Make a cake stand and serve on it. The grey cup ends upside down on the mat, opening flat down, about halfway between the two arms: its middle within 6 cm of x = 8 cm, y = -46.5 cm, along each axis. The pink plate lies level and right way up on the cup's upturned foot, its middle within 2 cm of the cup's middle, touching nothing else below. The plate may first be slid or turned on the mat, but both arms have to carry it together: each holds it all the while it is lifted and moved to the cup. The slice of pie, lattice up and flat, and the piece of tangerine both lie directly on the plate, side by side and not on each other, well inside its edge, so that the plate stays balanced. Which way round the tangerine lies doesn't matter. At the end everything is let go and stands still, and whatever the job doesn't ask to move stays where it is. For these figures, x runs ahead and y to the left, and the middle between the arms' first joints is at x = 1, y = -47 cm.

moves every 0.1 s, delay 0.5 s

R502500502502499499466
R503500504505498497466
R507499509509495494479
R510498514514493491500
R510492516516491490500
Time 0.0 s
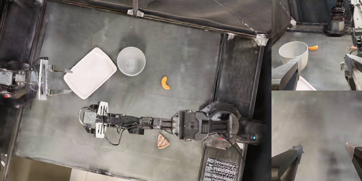C586 R441860244425566503511508599064 L436810280599511495496496400065

R509486518517490491500
R509482516517490491500
R509481516517490490500
R510480516517490490500
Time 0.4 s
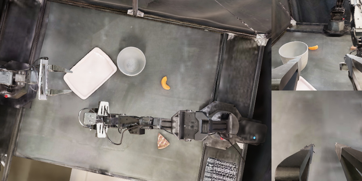C586 R445864246431573505505498600031 L436811280599511495496496400065

R510478516517491490500
R511477515516491489500
R511476515516491489500
R512474515516491489500
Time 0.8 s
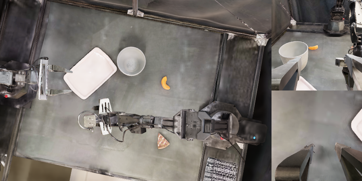C586 R450863251442581512490478597031 L436811280599511495496496400065

R512473513516491488500
R513472513516491488500
R512470512516491488500
R512470512516492488500
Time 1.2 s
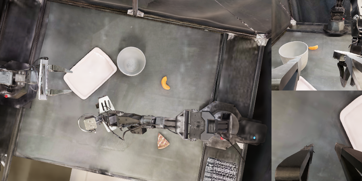C586 R457860257455586523473463589031 L436811280599511495496496400065

R513469513516492487500
R514468514515492487500
R514467516515493487500
R513467516515493486500
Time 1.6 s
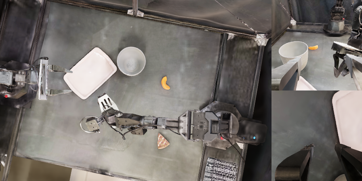C586 R463855263468588535456453576031 L436811280599511495496496400065

R513468516515493486500
R512469516515493486500
R513471517515494485500
R512473519514494484500
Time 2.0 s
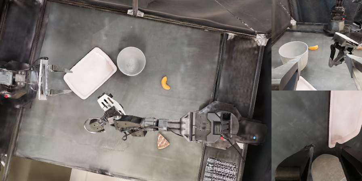C586 R470847269481585548439451562031 L436811280599511495496495400065

R511475521513493484500
R509480523513493483500
R508485526512494483500
R508492531511495482500
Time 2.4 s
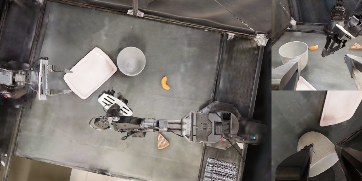C586 R476840276494579561424456548031 L436811280599511495496495400065

R506497534510494482500
R503498525507496488500
R501499520506497491500
R500501518505497492500
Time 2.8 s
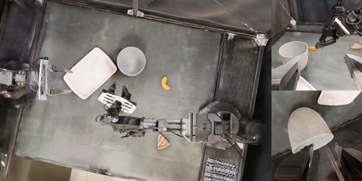C586 R480834282503569572411469534031 L436811280599511495496495400065

R500502518504497492500
R501501518504498493500
R500499513503498495500
R498499511503498496500
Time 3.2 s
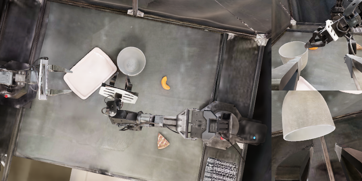C586 R482835291510562578405483526031 L436811280599511495496495400065

R498500510502498497500
R499500510502498497500
R500500510502499497500
R500500510502499496500
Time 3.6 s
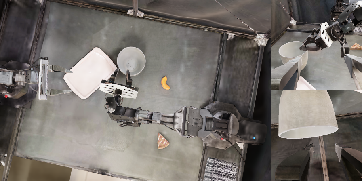C586 R483837296513558580403492522031 L436811280599511495496495400065

R500499507502499498500
R499496505
R499496503
R500496503
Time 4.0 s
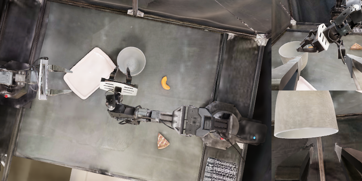C586 R483839299513557581402495520031 L436811280599511495496495400065

R500496503
R500496503
R501496502
R500497501
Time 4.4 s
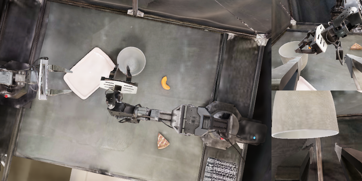C586 R483839300513556581402497518031 L436811280599511495496495400065

R500498501
hold
hold
hold
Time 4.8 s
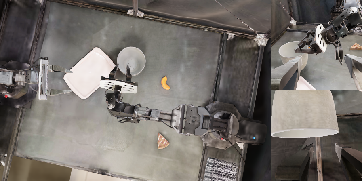C586 R483839300513556582402497518031 L436811280599511495496495400065

hold
R498500502
R497500505
R496500506
R496503506
R496505507
R495504506
R495504506
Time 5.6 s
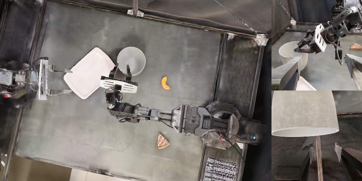C586 R482838301513555582402496519031 L436811280599511495496495400065

R495504506
R496504505
R496504506
R495504507
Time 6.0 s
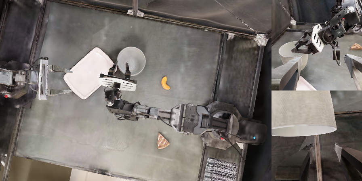C586 R481838303514555582402496519031 L436811280599511495496495400065

R496504506500500499500
R496503506
R496503506
R496504505
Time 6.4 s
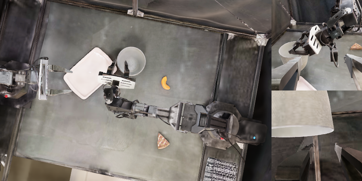C586 R480839305514555582402496519031 L436811280599511495496495400065

R495504506
R494503507
R496503506
R497505505
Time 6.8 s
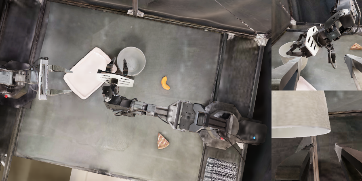C586 R479839307514555582402496519031 L436811280599511495496495400065

R497507504
R498507503
R498507502
R499508502
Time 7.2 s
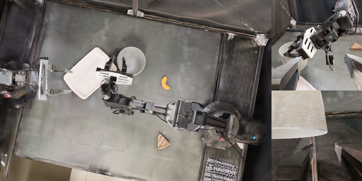C586 R478840310514555582402496519031 L436811280599511495496495400065

R499508501
R500509502
R500510502
R501511502
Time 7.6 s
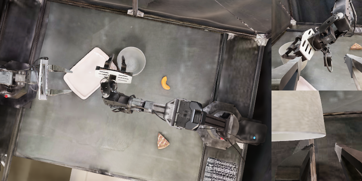C586 R477841311514555582402497519031 L436811280599511495496495400065

R502509500
R501506499
R501505499
R502505499
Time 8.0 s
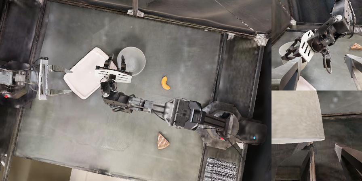C586 R477843312514555582402496519031 L436811280599511495496495400065

R502506498
R502503499
R501503500
hold
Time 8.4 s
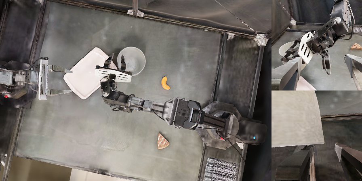C586 R477844312514555582402496519031 L436811280599511495496495400065

hold
hold
hold
R500502500
R500503500
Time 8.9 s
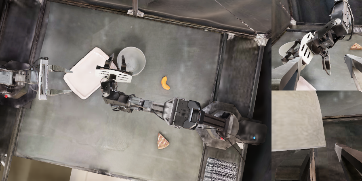C586 R477845312514555582402497519031 L436811280599511495496495400065

R500502500
hold
R499501500500500500470
R499500499500500500470
R499500500500500500484
R499500500499500500495
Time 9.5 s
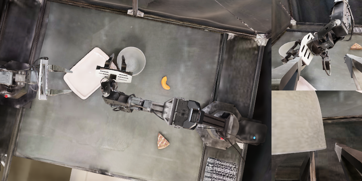C586 R477846312514555582402497519031 L436811280599511495496495400065

R499500499500500500495
R499499500500501500495
R499492500
R500485500
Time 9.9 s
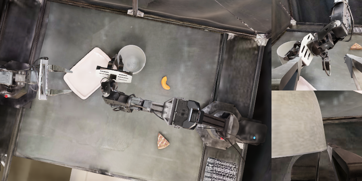C586 R477846312514555582402497519006 L436811280599511495496495400065

R501475490501500504495
R503467480502501508495
R508468468503501512495
R510475460503501514496
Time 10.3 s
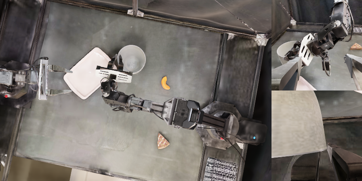C586 R478846312515555582402497520006 L436811280599511495496495400065

R512479458504501515496
R509485470503500510496
R513486473503500510496
R519486471503502512496
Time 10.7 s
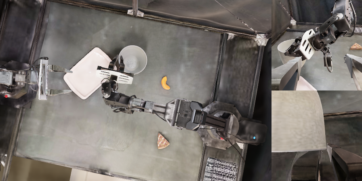C586 R480840308514555582403491523005 L436811280599511495496495400065

R521485466503502515496
R513488474502500510496
R515490476502499510496
R522491475503501513496
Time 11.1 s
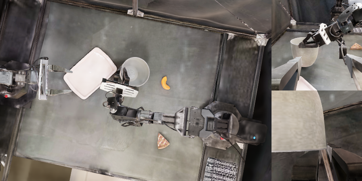C586 R484836296508554584406476525005 L436811280599511495496495400065

R524490472503501514496
R518493476502499511496
R515494484501499508496
R510497493500507517496
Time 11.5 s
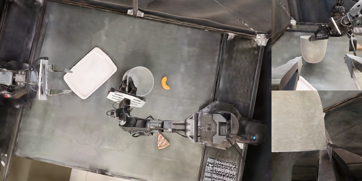C586 R490832287502553585411462527005 L436811280599511495496495400065

R504498496499515528496
R500498498498522540496
R500499497498526547496
R499499497498528550496
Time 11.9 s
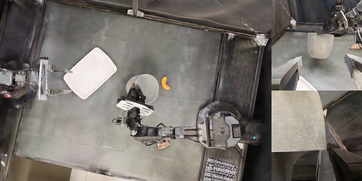C586 R497830279496552586418449527005 L436811280599511495496495400065

R499499498498528550496
R499499498498528551496
R498499498498528551496
R498499498497528551496
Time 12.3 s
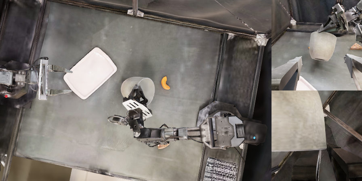C586 R498830278496552586460421546005 L436811280599511495496495400065

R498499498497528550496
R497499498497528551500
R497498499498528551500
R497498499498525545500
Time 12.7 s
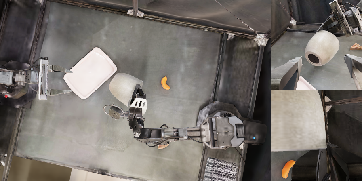C586 R499830278495552586536421550005 L436811280599511495496495400065

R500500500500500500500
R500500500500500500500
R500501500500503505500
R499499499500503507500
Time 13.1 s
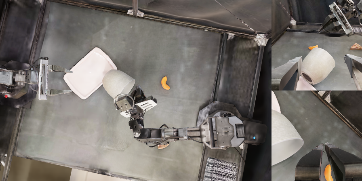C586 R499830278495551586590466526000 L436811280599511495496495400065

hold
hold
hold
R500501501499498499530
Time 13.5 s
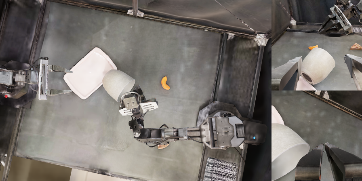C586 R499830278495552585596478519000 L436811280599511495496495400065

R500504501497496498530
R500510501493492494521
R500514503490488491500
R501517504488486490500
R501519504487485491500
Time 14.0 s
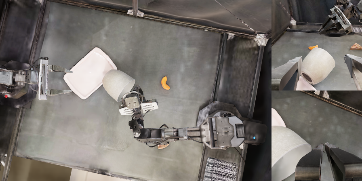C586 R498830278494552585596480519009 L436811280599511495496495400065

R501520503486485490500
R501520503486485490500
R501519503486485490500
R501521503485485490500
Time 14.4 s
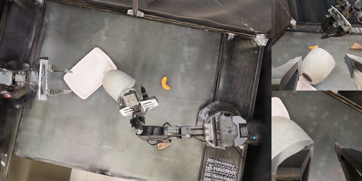C586 R498834278488562578590474534030 L436811280599511495496495400065

R500521503485485490500
R500521503486486491500
R498520506489490494500
R496520508492494496500
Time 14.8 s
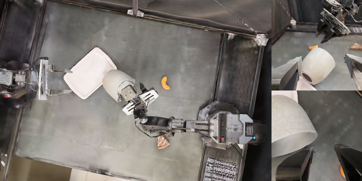C586 R498840279483575563577471556030 L436811280599511495496495400065

R495514507495497498500
R494511508497498500500
R492509508
R492508508
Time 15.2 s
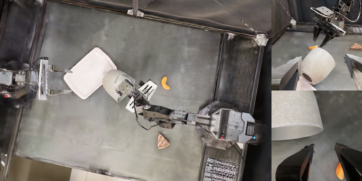C586 R498847280483587547562472573030 L436811280599511495496495400065

R492506507
R494504505
R493503506
R492504506
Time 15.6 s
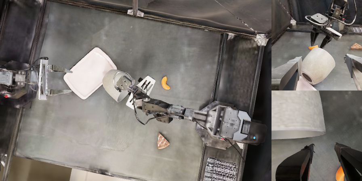C586 R498852283483589543559474576030 L436811280599511495496495400065

R492504506
R493503505
R494501503
R495501503
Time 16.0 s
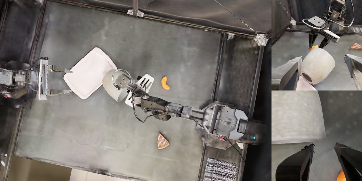C586 R496853285483589543560475576030 L436811280599511495496495400065

R496501503
R496501503
R497500502
R497500502
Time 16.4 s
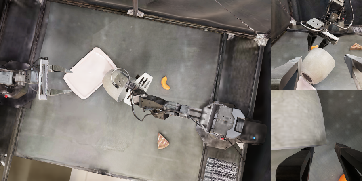C586 R495854286483589543560475576030 L436811280599511495496495400065

R498500501
hold
hold
hold
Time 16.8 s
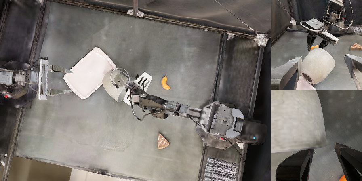C586 R495854286483589543559475576030 L436811280599511495496495400065

hold
hold
hold
R500500501
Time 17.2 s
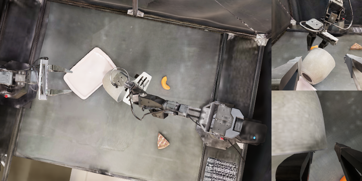C586 R494854286483589543559475577030 L436811280599511495496495400065

R500500502
R499500501500500499470
R500500501500500500470
R500500500500500500484
R500500499500500500495
R500500500500500500495
R501500500500500500495
R501496500
R500493499
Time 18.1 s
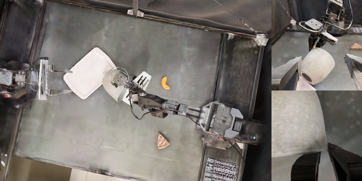C586 R494854287483589543559475577006 L436811280599511495496495400065

R501487498503502502495
R502482498505503504495
R501482496509505508495
R501485493511507509495
R502491492513507510495
R501493491514506511495
R503498492515506510495
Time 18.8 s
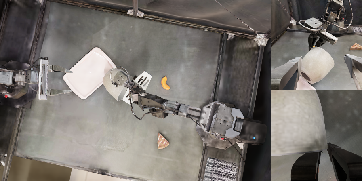C586 R495852288483588545562474574006 L436811280599511495496495400065

R503499492515506510495
R503503492515507509495
R504506493515507509495
R504508494516507508495
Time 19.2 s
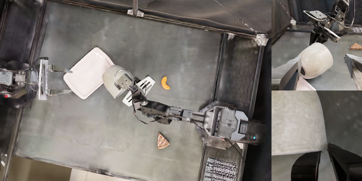C586 R495849286478578559574473562006 L436811280599511495496495400065

R504507495516507508495
R504508496516507508495
R503508495515507509495
R504508497516508509495
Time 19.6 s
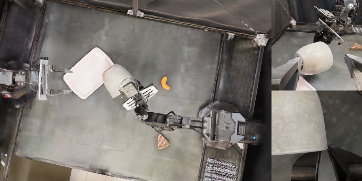C586 R495849284476563574584476548006 L436811280599511495496495400065

R504507496516508509495
R502506496516508510495
R500504496516508511495
R500504495515508511495
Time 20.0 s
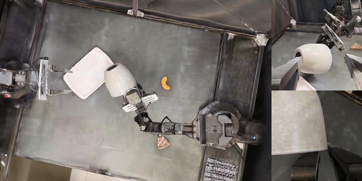C586 R496852283478546586592480534006 L436811280599511495496495400065

R501504495515508510495
R501505495514507509495
R502507495513507509495
R501508495509504506495
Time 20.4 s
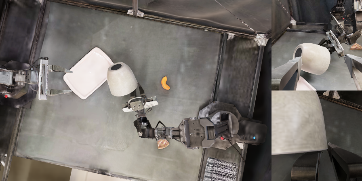C586 R497855283485528595597487520006 L436811280599511495496495400065

R500506495505502503495
R500505496503500501495
R501505497503500501495
R501502497
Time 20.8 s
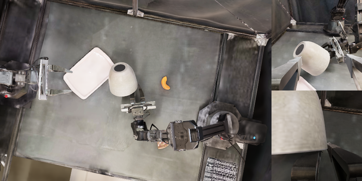C586 R498859282492512599600497508006 L436811280599511495496495400065

R500502496
R501503497
R501503497
R500502497
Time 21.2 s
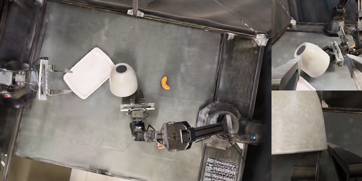C586 R498862282494508600600498506006 L436811280599511495496495400065

R500501497
R500501497
R501501497
R500501497
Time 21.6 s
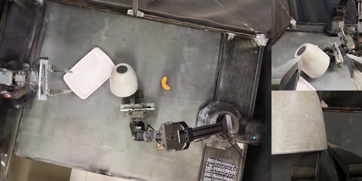C586 R498863282495506600600500505006 L436811280599511495496495400065

R501500497
R501501497
R501500497
R501500498
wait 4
R500502500
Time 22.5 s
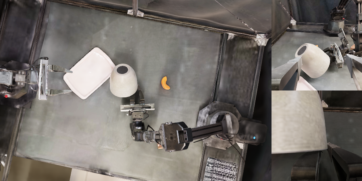C586 R498863281494506600600500506006 L436811280599511495496496400065

R500504500
R500506500
R501508500
R500506501
R500500500500500500495
R500500500
hold
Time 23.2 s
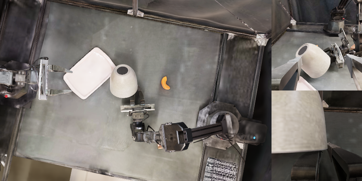C586 R498864281493505600600500507006 L436811280599511495496496400065

hold
R500500501500500500515 L501503499501501502480
R500500501500500500515 L502506499503501504480
R500501498497500500511 L504513498506502508489
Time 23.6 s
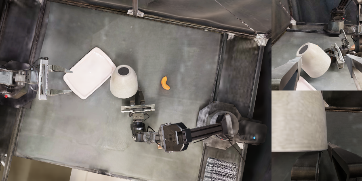C586 R498864281493505600600500507006 L436811280599511495496496400065

R502502497495501499500 L506517496508503511500
R502505489488501499500 L507518496510504512500
R501505484483501499500 L507518496511505513500
R501505479481501500500 L505519495511506514500
R502505477481501500500 L504519495510506514500
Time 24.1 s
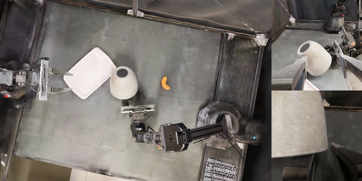C586 R498865280492506600600500508019 L436814280598516494494499400046

R502502475484501500500 L503518495510508513500
R502499474487501500500 L503518496509508513500
R502493476489500500500 L502517496507508513500
R501487478489500501500 L501517496505507514500
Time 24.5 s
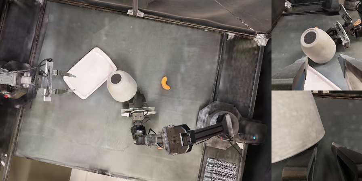C586 R498868275493524597600498507019 L438823279594535493489509401046

R497478480489500501500 L499517497504506514500
R495474480489500500500 L498517500505506514500
R487469481490500500526 L498514500506506512500
R480466481491500501526 L498511501505505510500
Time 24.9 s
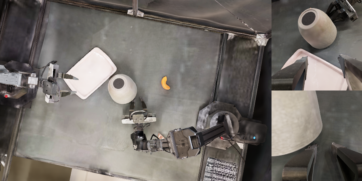C586 R499869266494541591600498508019 L438832277585552491476522405046

R478466483492499501514 L499508502505504508500
R476464489490499500500 L498509503505504509500
R474461494488499499500 L498507503505504509500
R474460498488500499500 L497508503505504508500
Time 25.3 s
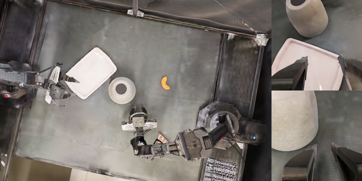C586 R498862258494552585600497509031 L436840276572568488464522410046

R475463512486501499500 L497508504506505508500
R476466521485501498500 L496508504506505509500
R477468526486501499500 L496506504505505509500
R480473533487500500500 L496505504504505508500
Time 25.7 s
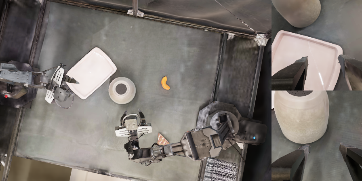C586 R491851252493562578599493514045 L434845276562578488455522414046

R481478536487499500500 L496505505504505508500
R482479541487499501500 L496506505504504508500
R486483531491500502500 L498502504503502505500
R488490533492499502500 L498501504503503505500
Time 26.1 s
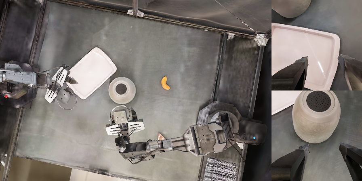C586 R484842256497575566598489517045 L431850277551586490446522418046

R486493535492497502500 L497502505503504506500
R486495544491497502500 L495504505504504508500
R490495538494499502500 L497501505503503506500
R489499537494498503500 L497501504503503506500
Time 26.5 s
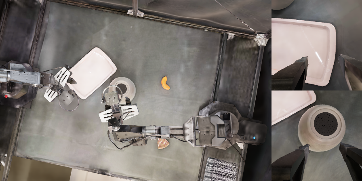C586 R480837268498584555597488521045 L428854278540591491439519423046

R488503536494495503500 L496502505503504507500
R488506543493494503500 L494503506503505508500
R491502537495497503500 L497500505502503505500
R491507535495497503500 L497500505502502505500
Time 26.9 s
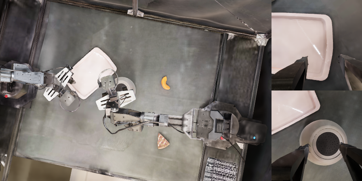C586 R477837278497589546596489527045 L426856279531595493434516427046

R489512534495493503500 L495501506503504507500
R489517537494491503500 L493502506503505508500
R492510532496495503500 L496499505502503505500
R492511527496496503500 L497498505502502505500
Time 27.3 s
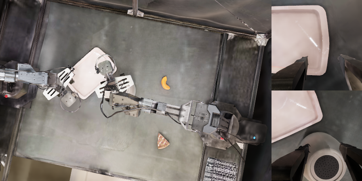C586 R475841289495593538593491535045 L423858280521598494428511431046

R489513520497494503500 L497499506502503505500
R488514518497494504500 L496499506502503505500
R490510518498495504500 L497499505502502504500
R492506518498497504500 L498498504501502503500
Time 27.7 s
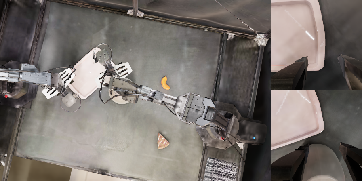C586 R473848298492595530589493545045 L420860281511599496424506436046

R493500516499498504500 L500497503501501502500
R492499513500498504500 L501497503
R493498512500499503500 L500497503500500501500
R493498512500499503500 L501496503500501501500
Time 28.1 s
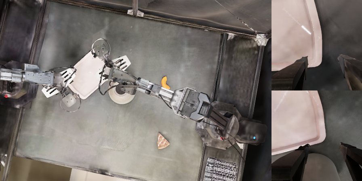C586 R471855301490597524585496553045 L418861283504600499421502439046

R493499511500498503500 L500496503500501501500
R494499511500498503500 L500497503501500501500
R494498512500499504500 L501496503
R493495512501500504500 L502496502
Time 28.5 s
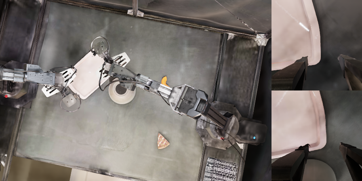C586 R470859303489597521582497557045 L417862283500600499420500440046

R494493511501501504500 L502496501
R494490511501501504500 L502496501
R495490511502502504500 L502496501
R495490511502502504500 L502496501
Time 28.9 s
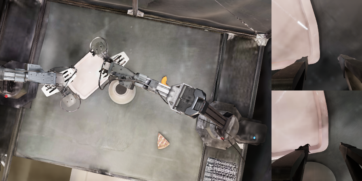C586 R470862303489598519580498560045 L416862284498600500419498442046

R496491511502502503500 L502496500
R497491510501501503500 L501497500
R498494506
R499498502
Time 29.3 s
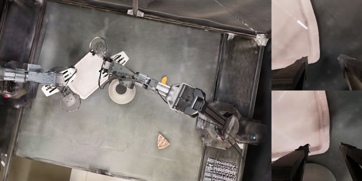C586 R469862303488598518580498560045 L416862284498600500419498442046

R499497500
R499498499
R498497499
R499498499
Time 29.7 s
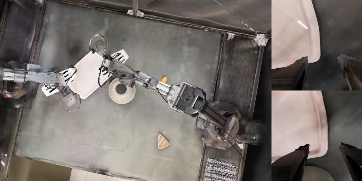C586 R469860306486597520581500559045 L417861284498600500419499441046

R499498499
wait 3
R501502499 L502502501
R502505499 L504503501
R504508499500501499500 L506503500
R505510498 L505504500
R505508497 L504504500
R505510497 L505505499
R504511499 L506506499
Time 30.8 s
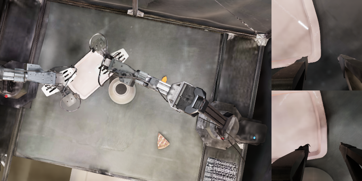C586 R468860306485597520581501559045 L417861284499600500419499441046

R504512498 L506507499
R504512499 L506507500
R505515499 L506507500
R505515498 L505507500
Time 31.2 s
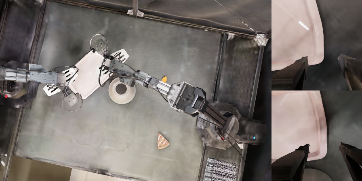C586 R469862306485597520581500559045 L419862284499600500419499441046

R505516498499500497500 L501508500
R505517498499500497500 L498509500
R505517498499501497500 L497510500500500502500
R505517498 L493511500
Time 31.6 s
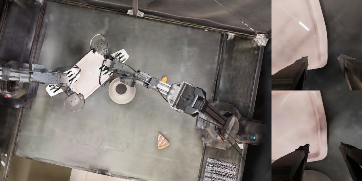C586 R469862306484597521581501559045 L421864284499600500419499441046

R505518498 L491512500500500503500
R506518498498501498500 L490512500
R506518497498500497500 L488513500500500503500
R505517497 L488513500500500504500
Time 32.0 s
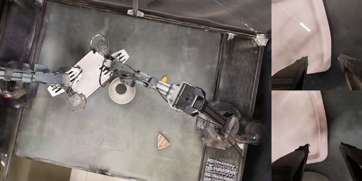C586 R469864307484597521580500559045 L422865284500600500419500441046

R505515498 L489511500500500504500
R505517498 L490511501500500503500
R505518498 L492512500
R505519498 L492513500
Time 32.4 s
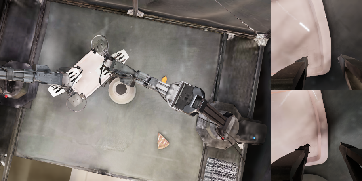C586 R469866306484597521581500559045 L422868284499600500419499441046

R506519497 L492513500
R506520497 L491513500
R506519498 L491512500
R506520497 L491513500
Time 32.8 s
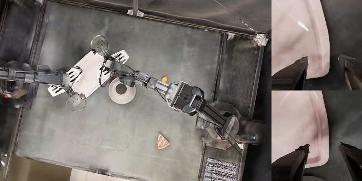C586 R468868306485597520580500559045 L421870284498600500419499441046

R500500500500500500500 L500500500500500500500
R500500500 L500500500
L498501500
hold
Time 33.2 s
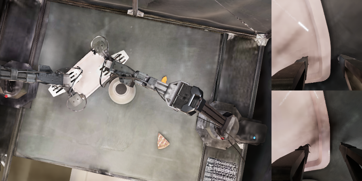C586 R468870306485597520580500560045 L421872284499600500419499441045

L498501500
R500500500 L498500500
R500499500500500500460 L498500500500500500460
R500500500500500500460 L499500500500500500460
R500500500500500500470 L498501500500500500470
R499501498500500500486 L500500500500501500487
R498500498500500500486 L499501500500500500487
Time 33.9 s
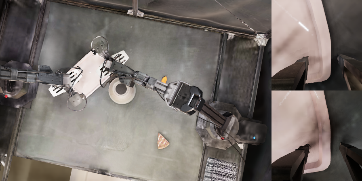C586 R468871306485597520580500560045 L421872284499600500420499441044

R499501498500500500486 L499500500500500500487
R498500498
R498500498
R498500498
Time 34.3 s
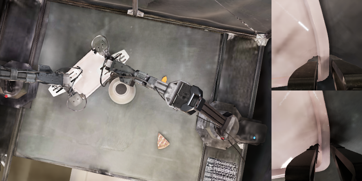C586 R469871307485597520580500559015 L421872284499600500420499440014

R499500498
R499500498
R499500498
R499500498
hold
R499500498
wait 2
R497493500 L503494500
R495487501501499502490 L506489499500500499490
R497473502 L507474497
R498458503 L509461495
R502444504501498501490 L512446493500499497490
R505436507500497501490 L514439491500498497490
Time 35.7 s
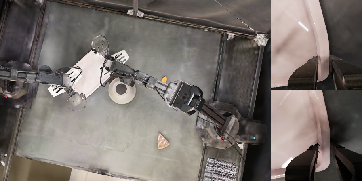C586 R469871307485597520581500559015 L421871284499600500419499441014

R506434507501494501490 L518437488500495497490
R508436507501492502490 L521440486500493497490
R513456504500489500490 L526453480500490498490
R517472502499486499490 L531466476500487498490
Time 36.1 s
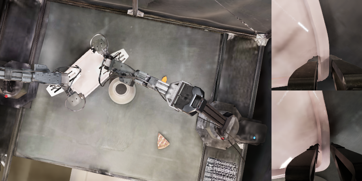C586 R468861307485597521580500560015 L421861284497600500420498440014

R516486502498489499490 L527478480500490498490
R516493502498489499490 L530486480500490498490
R517496503499486499490 L535490476500487498490
R516498503499486499490 L533491478500487499490
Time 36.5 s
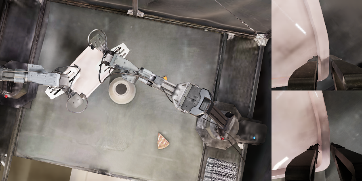C586 R471842308483597519574500568015 L426842279498600500427499432014

R515499502499486499490 L534492478500487499490
R515500502498485499490 L537493476500485499490
R514501500498486499490 L535495478500487498490
R514502501499486499490 L535495478500487498490
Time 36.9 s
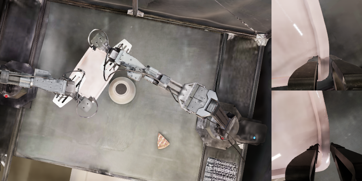C586 R474837308480597516561500579015 L435838272499600500440499420014

R514501500499485500490 L538495478500485498490
R514502500499486500490 L535495480500487498490
R513501499499486500490 L536495480500486498490
R513502499498485499490 L539495480500485498490
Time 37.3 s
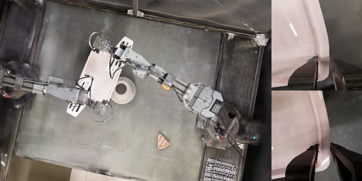C586 R477836308478597511544500590015 L445837265498600500456499410014

R512503499498486499490 L535495482500487498490
R513503498498486500490 L536496483500487498490
R513504496498485500490 L539497481500485498490
R512503496498487500490 L535496483500487498490
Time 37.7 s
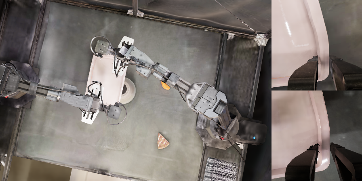C586 R479836306475597507526500597015 L456837258498600501474500403014

R511506498498489499490 L531498485500489498490
R511507498498491499490 L527499487500491498490
R511508499498493499490 L523500488500493498490
R509509500498496500490 L514502492500496498490
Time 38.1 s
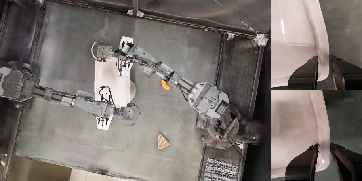C586 R481837305475597501506500600015 L468838253498600501494501400014

R508509502 L507503495
R507508503 L504504496500500499490
R508507504 L502504496
R508507503499500499490 L501505497
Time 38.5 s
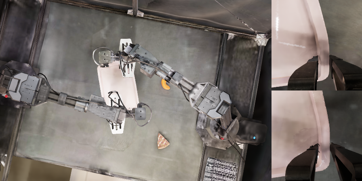C586 R482839302475597497492501600015 L477840249497600501508501400014

R507505504 L500503497
R504505503499500500490 L502503499500500499490
R501506502500499501490 L503503501500499499490
R501506502 L504502501
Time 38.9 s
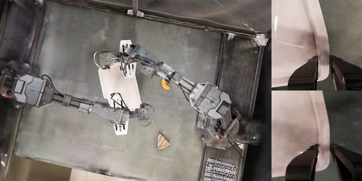C586 R483841302475597497490501599014 L478843249497600501510502401014

R501505501 L503502501
R502505501 L503501501
R503505501 L502501501
R502505501 L503501501
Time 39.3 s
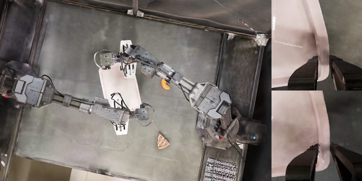C586 R483842302475597497489500599014 L479844249497600502511502401014

R503505501 L503501501
R502505501 L503502501
R503505501 L503501501
R502504501 L503501501
R503505501 L502501501
R503505501 L502501501
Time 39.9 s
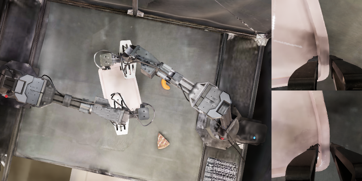C586 R482842302474597497488500599014 L479844249498600502512502401014

R503501501499500499531 L503497501500500499532
R503497501499500499531 L502495500500501500532
R503494500499500499524 L502490502500501499524
R503492500499501500505 L503487505500500499506
R503488501 L504482503
R503485503 L506478503500500497500
R508475505 L502474502500501497500
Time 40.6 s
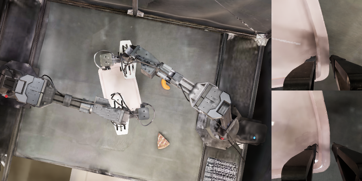C586 R482842302474596497488500599040 L479845248497600501511501401039

R512466506 L498470502
R520461507502502500520 L494471503500501498500
R527463509502502500520 L490471503500501497500
R530464511502503500511 L487471503500500497500
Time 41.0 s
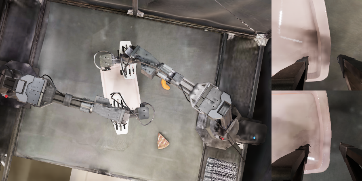C586 R482839301474596496487501599044 L478843249495600501512502401044

R534468508502502499500 L484476504
R535470504502500498500 L482480504500501498500
R536471499502499498500 L481483505501501499500
R529482500 L487484503
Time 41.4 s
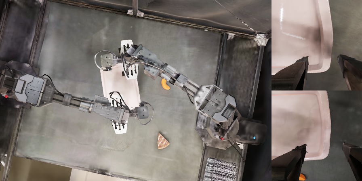C586 R486827300473596497487499599063 L476839250493600502511503401044

R528486494501499498500 L486484503
R530487488502497497500 L484484503
R533483482502495497500 L481484504500501498500
R525491488501496497500 L487486502
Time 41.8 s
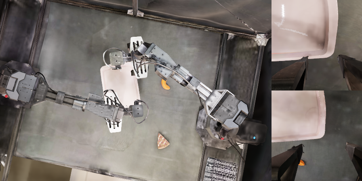C586 R495815300472596501486495599064 L469836252491600502511503401044

R520498481501493496500 L486486502
R519503473501490495500 L484486503
R518502465501488495500 L481485503500501498500
R515508464501487495500 L480485504
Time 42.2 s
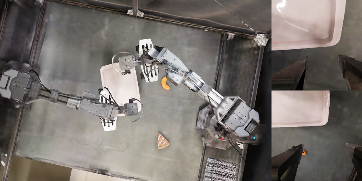C586 R503807296472596503482491598064 L464834254490599503511504401044

R512515464501486494500 L479486504
R509519466501486494500 L480487504
R506523466500485494500 L480488505
R506526468500485494500 L480488505
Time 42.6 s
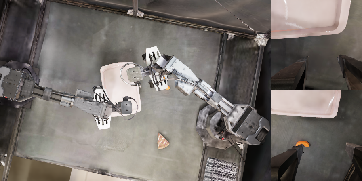C586 R509804286473596503471488595064 L458832256489599503511504401044

R505528469500486494500 L480489504500500498500
R505531470501486494500 L481489505
R505532470501486494500 L480490504
R505532471501486493500 L481490505
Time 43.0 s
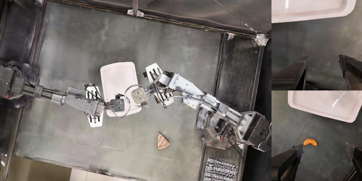C586 R511807273475597501453487587064 L451830258489599503511504401044

R505533471500486493500 L480491505
R506535472501485493500 L480492505500500497500
R507536473501485493500 L481491505500500496500
R509537474501486493500 L480492505500500497500
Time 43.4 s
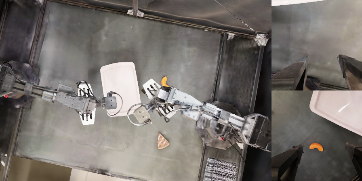C586 R512814261478598499437487577064 L444829260489599503511504401044

R510538474501486493500 L480494505
R511539475502486492500 L480494505500501497500
R513540475502485492500 L481495505500500497500
R514540476502485492500 L481495505500500497500
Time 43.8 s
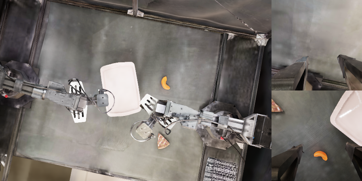C586 R512823249482598497423488563064 L437827262491600503512504401044

R515541478502486492500 L481496505
R512531488502491493500 L487497503
R515531489502491493500 L487498503500501498500
R518535488503490492500 L484498504
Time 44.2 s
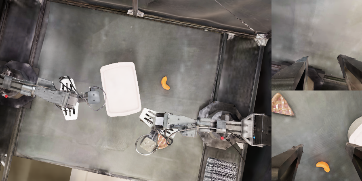C586 R514833239486599496413489548064 L430826264493600502512503401044

R520539485503488492500 L483497505500501497500
R516531489502490493500 L488498502
R516528494502492493500 L490499502
R516527496503494493500 L491500502
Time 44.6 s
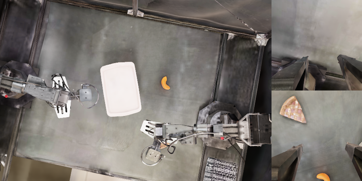C586 R517842232489599496407491535064 L424825266494600502512502401044

R515526497503494493500 L492500502
R515523498502494493500 L493499501500501498500
R514520500502496494500 L495499501
R513518501502497494500 L496499500
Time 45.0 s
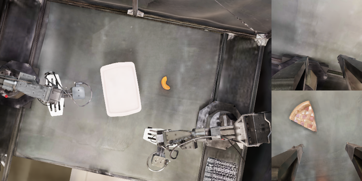C586 R521850226493600497403494522064 L419825267496600501512502401044

R512517501502497494500 L497500500
R511516502502497494500 L497500499
R512516502502497494500 L497500500
R513516503502498494500 L497500500
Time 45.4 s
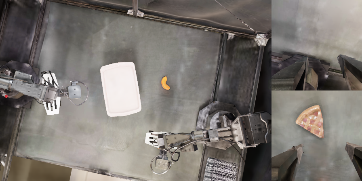C586 R524856223496600498401496515064 L416825268497600501512501401044

R511514504502498495500
R509511504502499495500
R509510505502500495500
R508509506502500495500
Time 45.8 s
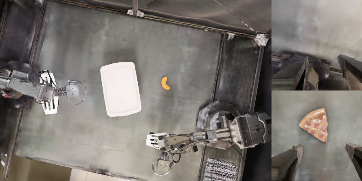C586 R525858222497600499401497511064 L414825268498600501512501401044

R508509506502500495500
R508509505502500495500
R507506504501501496500
R505504504
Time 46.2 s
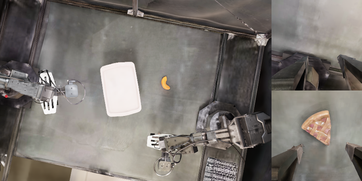C586 R526859222497600499400497509064 L414825268498600501512501401044

R502502503
R501501502
hold
hold
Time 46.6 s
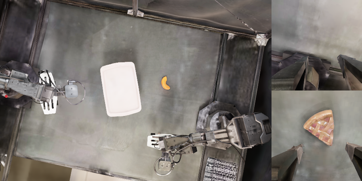C586 R527861222500600500400500509064 L414825268498600501512501401045

hold
hold
R501503500
R502505501500499500500
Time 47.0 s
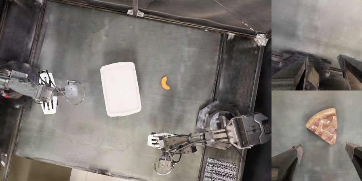C586 R528862223502600500400502509064 L414825268498600501512501401045

R502507500
R501506500500498500500
R501507500
R500507500500498501500
R499506500
R499506500
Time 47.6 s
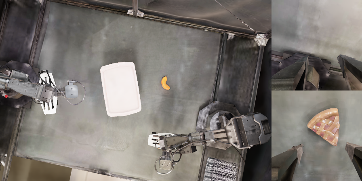C586 R529863223502600500400502509064 L414825268497600501512501401045

R499507500
R499506500
R499507500
R499507500
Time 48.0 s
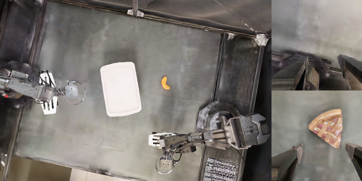C586 R529866223502600500400502507064 L414825268497600501512501401045

R500506500
R498503497
R496501494500500502500
R494499492
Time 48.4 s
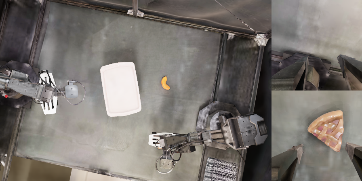C586 R529868223502600500400502507064 L414825268498600501512501401045

R495498493
R497499492
R496500491
R496500491
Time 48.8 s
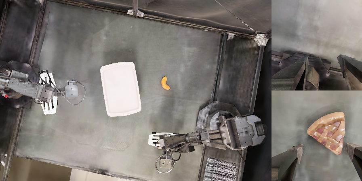C586 R529870223502600500400502507064 L414825268498600501512501401045

R497500490
R497500489
R497500490
R496499493
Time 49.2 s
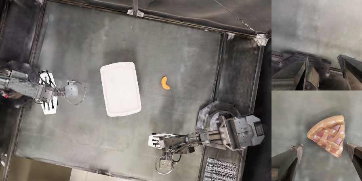C586 R529870221502600501400502508064 L414825268498600501512501401045

R496498496
R496498496
R496498496
R496498497
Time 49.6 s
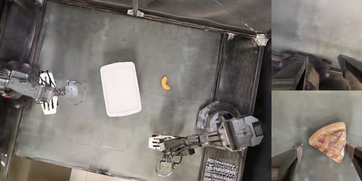C586 R529871219502600501400502508064 L414825268498600501512501401045

R496498497
R497498498
hold
hold
hold
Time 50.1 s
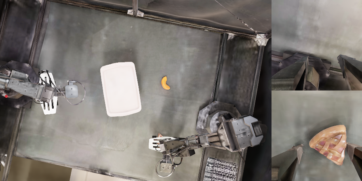C586 R529871219501600501400501507064 L414825268498600501512501401045

hold
R499500499
R500500498
R500501496
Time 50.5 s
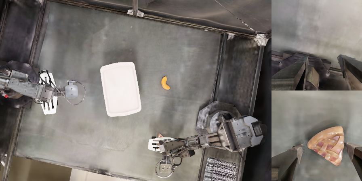C586 R528871218500600500400500507064 L414825268498600501512501401045

R500501496
R500501498
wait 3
R501501500500500500476
R501501500500500500476
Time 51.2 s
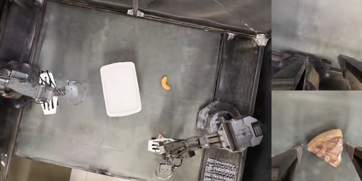C586 R528870217500600500400500507064 L414825268498600501512501401045

R501501500500500500486
R501501500500500500487
R501501500500500499487
hold
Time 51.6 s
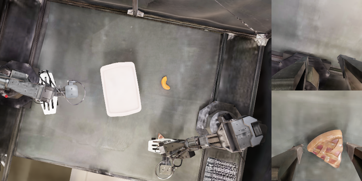C586 R528871217500600500400500507054 L414825268498600501512501401045

R501495500
R500489501
R496475503500496499490
R490462505500492499490
R482451513500487498490
R476446520500483497490
R469444526499481499490
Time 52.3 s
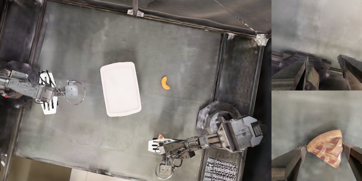C586 R529870217501600501400501507054 L414825268498600501512501401045

R465444529498480500490
R461448533498481502490
R459452536498481503490
R463463535499484504490
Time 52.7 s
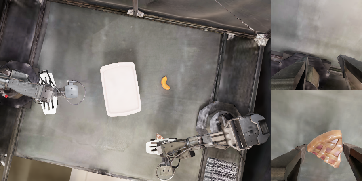C586 R524855220504600501401504490054 L414825268498600501512501401045

R469473532499486504490
R471478530500487503490
R479484523500492502490
R480487525500492503490
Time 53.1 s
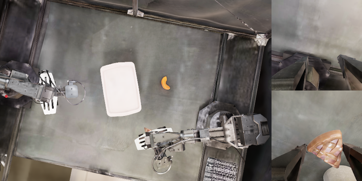C586 R511838230503600500407503463054 L414825268498600501512501401045

R477490529500489503490
R474489535500488503490
R481491527500492502490
R483495528500492501490
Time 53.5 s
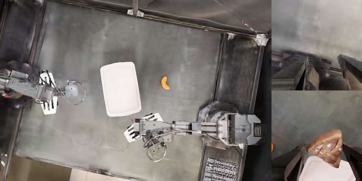C586 R501830239500600500414500449054 L414825268498600501512501401045

R481499532500489501490
R479502538501487501490
R485500531501492501490
R489504528500493500490
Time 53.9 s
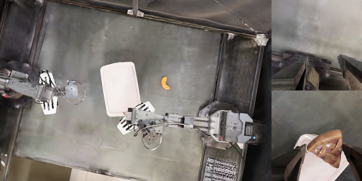C586 R493828249498600499422498437054 L414825268498600501512501401045

R490508526500491500490
R490509527500492500490
R492507525500494500490
R495506518501496500490
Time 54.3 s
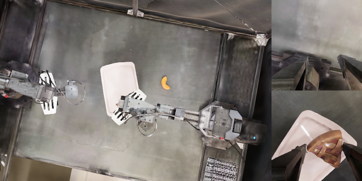C586 R487830259498600499432498427054 L414825268498600501512501401045

R497505512
R497505509500498501490
R499504509
R501503509
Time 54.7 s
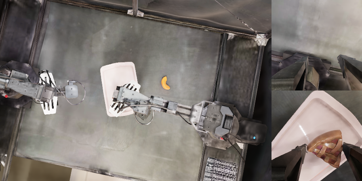C586 R484835266500600498440499420054 L414825268498600501512501401045

R500502508501500501490
R502503506
R503505505
R504503505
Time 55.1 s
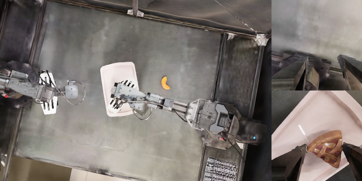C586 R482839268500600498443499418054 L414825268498600501512501401045

R504501505
R503498505
R503498505
R503497505
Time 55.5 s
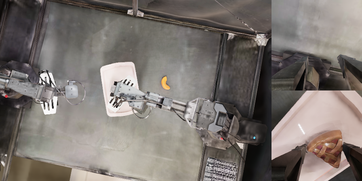C586 R482841268499600499443499418054 L414825268498600501512501401045

R503497505
R503496504
R503497502
R501496500
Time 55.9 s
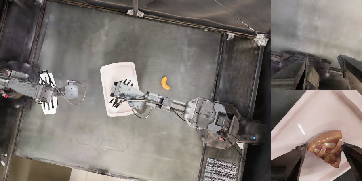C586 R482842268500600498443499418054 L414825268498600501512501401045

R500496500
R500497500
R500499500
hold
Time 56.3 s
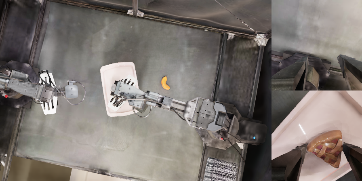C586 R482842270500600499443499418054 L414825268498600501512501401045

hold
hold
hold
R500500500499500500514
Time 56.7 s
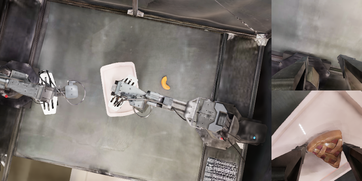C586 R483841270500600499443499418054 L414825268498600501512501401045

R499500500499499500512
R500500500500500500509
hold
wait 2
R499495500
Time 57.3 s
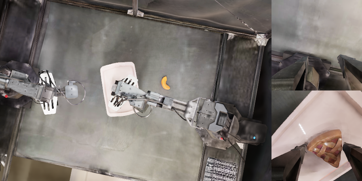C586 R483841270500600499443499418064 L414825268498600501512501401045

R499490500
R506477503500502501500
R512467505501504502500
R522468510501507504486
R530475512501509504486
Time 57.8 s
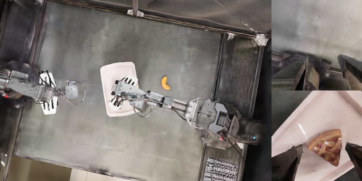C586 R483841270500600498443499418064 L414825268498600501512501401045

R535483513501511503492
R538493512501512501500
R540500510500512500500
R541506509500513499500
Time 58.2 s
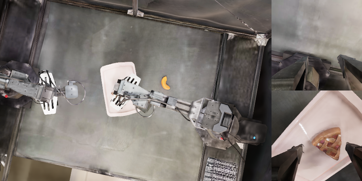C586 R487832271498600499440498420058 L414825268498600501512501401045

R529506507499509499500
R526514506499509498500
R529523506498511497500
R532528506498513496500
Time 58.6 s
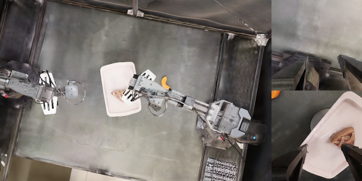C586 R500827275494600501430497429051 L414825268498600501512501401045

R524521505498509497500
R520525504498508497500
R520533505498509497500
R522539506498511496500
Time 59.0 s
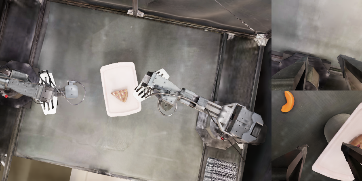C586 R510830277495600501421497438051 L414825268498600501512501401045

R517530504498508497500
R513531504498507497500
R512533503498507498500
R511532503498507498500
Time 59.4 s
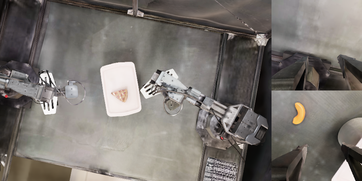C586 R518838279497600500415498448051 L414825268498600501512501401045

R511528503499506498500
R509525501499505498500
R507519500498503498500
R506517499498502498500
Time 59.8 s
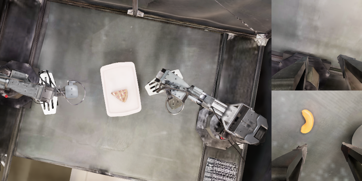C586 R523847282498600500410498457051 L414825268498600501512501401045

R506516500499502498500
R506516500499502498500
R506516500499503498500
R506516500498503498500
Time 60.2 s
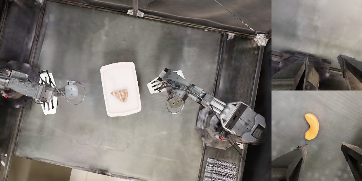C586 R525853283498600500407498462051 L414825268498600501512501401045

R506516500498502498500
R506513499498502498500
R505510498498501498500
R503508498
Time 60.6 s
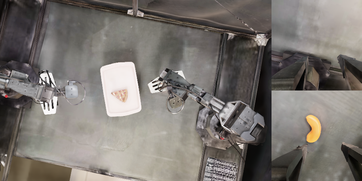C586 R526856283498600501407498464051 L414825268498600501512501401045

R503508498
R503507498
R503507498
R503505498
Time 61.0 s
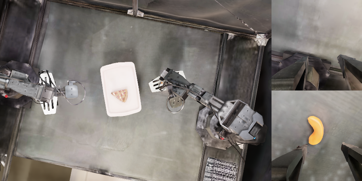C586 R527859284497600501406498466051 L414825268498600501512501401045

R502503499
hold
hold
hold
hold
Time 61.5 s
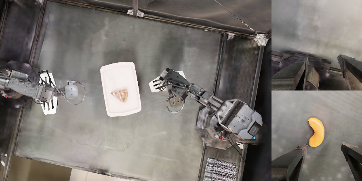C586 R527860283499600499406499466051 L414825268498600501512501401045

R502503499
R504506498500500499500
R504507497
R504507498500500498500
R503507499
R502509499
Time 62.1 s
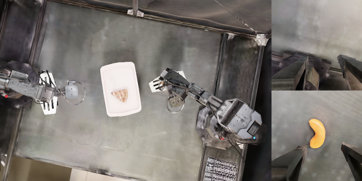C586 R528861283499600499406499466051 L414825268498600501512501401045

R500506499
R499506500
R500507500
R500506500
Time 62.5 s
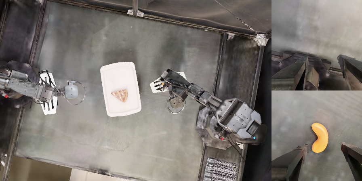C586 R529863282501600498406500467051 L414825268498600501512501401045

R500506500
R500507500
R500505500
R500506500
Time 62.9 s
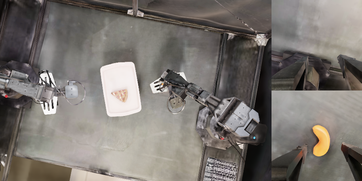C586 R529865282501600498406500467051 L414825268498600501512501401045

R500507500
R499506500
R498505501501500501500
R496505503
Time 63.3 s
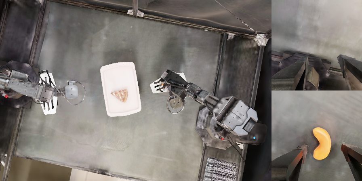C586 R530868282501600498406501467051 L414825268498600501512501401045

R496503503502500501500
R496501502
R497499501
R498500500
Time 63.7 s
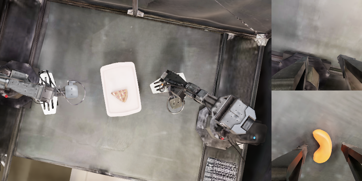C586 R529870282501600499406500467051 L414825268498600501512501401045

hold
R498499500
hold
hold
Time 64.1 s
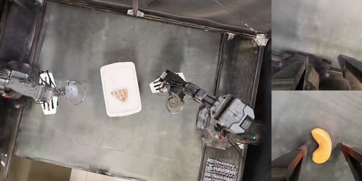C586 R529871283500600500406500467051 L414825268498600501512501401045

hold
hold
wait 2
R500500500500500500460
R499499501500500500460
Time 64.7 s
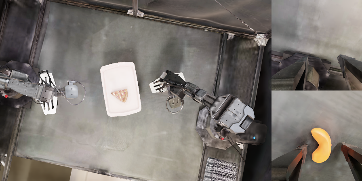C586 R529871283500600500406500467051 L414825268498600501512501401045

R499500500500499500473
R499500499499500500488
R500500500499500500488
R499500501500500500488
R499495501
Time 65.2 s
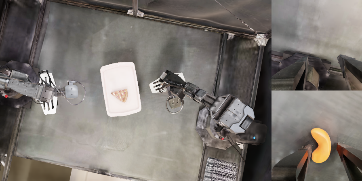C586 R529871283500600500406500467022 L414825268498600501512501401045

R500489501
R495473505499500499490
R491459507499500498490
R484448512498499497490
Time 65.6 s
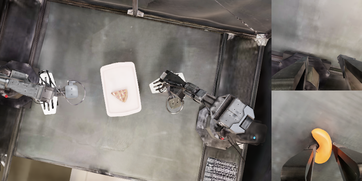C586 R529871283500600500406500467022 L414825268498600501512501401045

R479441515497499497490
R471440515498498498490
R466442514499497500490
R457450511502495503490
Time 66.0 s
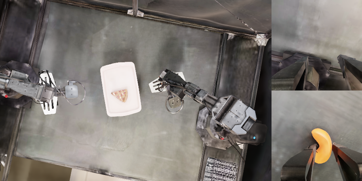C586 R528863284502600498406502467022 L414825268498600501512501401045

R449456510503493505490
R450471504503492504490
R454482500502493504490
R456488499502493504490
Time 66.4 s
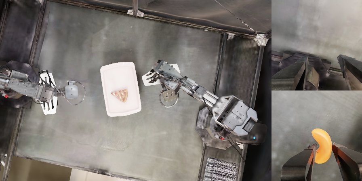C586 R519843289505600496406504465022 L414825268498600501512501401045

R470492500501495503490
R470496496501495502490
R467499492501494502490
R463501488501493501490
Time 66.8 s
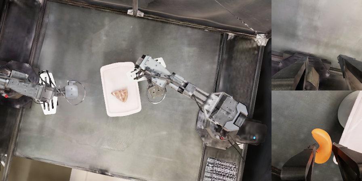C586 R502833291501600499410501457022 L414825268498600501512501401045

R471500490500494501490
R478503492500495501490
R483506495500497501490
R485507494500497501490
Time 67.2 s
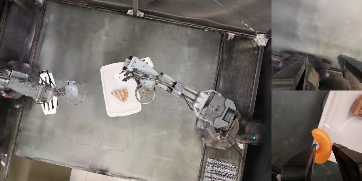C586 R490832290500600500413500451022 L414825268498600501512501401045

R485504494500497501490
R489501497
R493501498
R496502499
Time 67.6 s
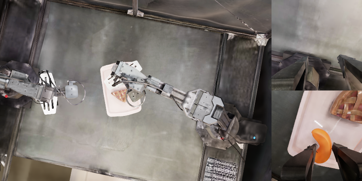C586 R482835286501600499416500446022 L414825268498600501512501401045

R497502500
R498504500
R499505498
R500503498
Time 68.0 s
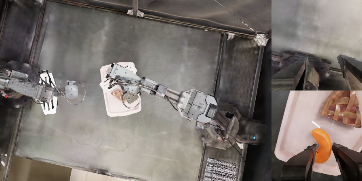C586 R479839284501600499417500444022 L414825268498600501512501401045

R500501498
hold
hold
hold
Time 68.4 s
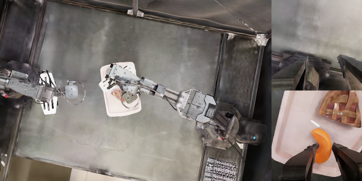C586 R478841285500600499417500444022 L414825268498600501512501401045

R501498499
R500497499
R500498500
R500498500
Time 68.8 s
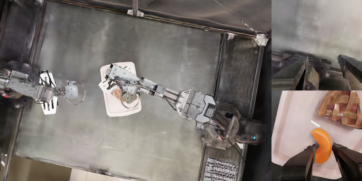C586 R477842284500600499417500444022 L414825268498600501512501401045

R500497500
R499496500
R500497500
hold
R500498501
hold
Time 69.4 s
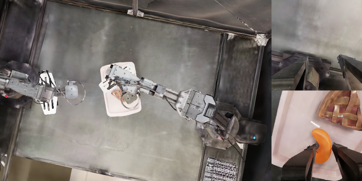C586 R478842284500600499417500444022 L414825268498600501512501401045

hold
hold
R500500500500499500516
R500500500500499500516
R500500500500499500511
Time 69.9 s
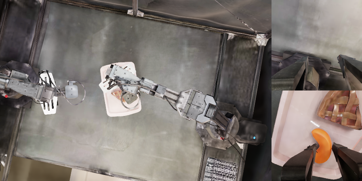C586 R477841284500600499417499444022 L414825268498600501512501401045

hold
hold
hold
R500493500
R500485500
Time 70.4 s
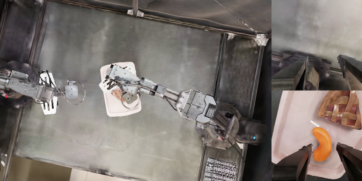C586 R477841284500600499417499444036 L414825268498600501512501401045

R508471497
R516460494
R530454487
R543457483
R542464482
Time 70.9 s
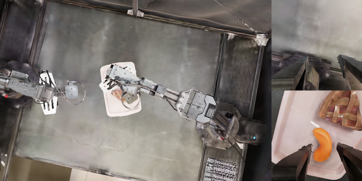C586 R478840284501600499418500443036 L414825268498600501512501401045

R538470484
R523484491
R511495496
R503503499
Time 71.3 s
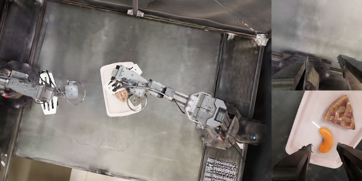C586 R487825280499600499418499443036 L414825268498600501512501401045

R501504500
R500504500
R500504501
R500503500
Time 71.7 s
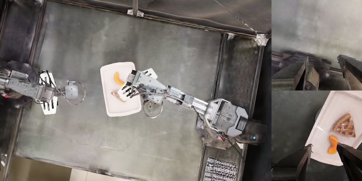C586 R497816276498600500418499443036 L414825268498600501512501401045

R500504500
R499503501
R500502501
hold
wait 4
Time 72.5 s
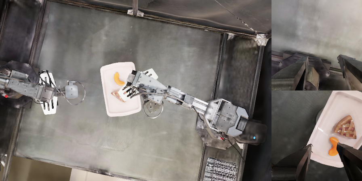C586 R497817276500600499418499443036 L414825268498600501512501401045

hold
hold
hold
hold
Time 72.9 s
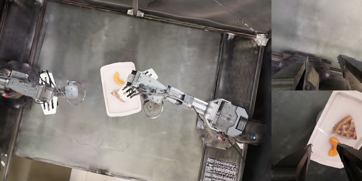C586 R497817276500600499418499443036 L414825268498600501512501401045

hold
hold
hold
hold
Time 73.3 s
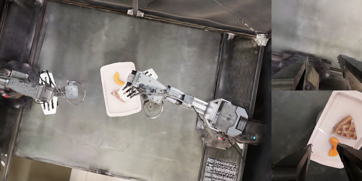C586 R497817276500600499418499443036 L414825268498600501512501401045

done
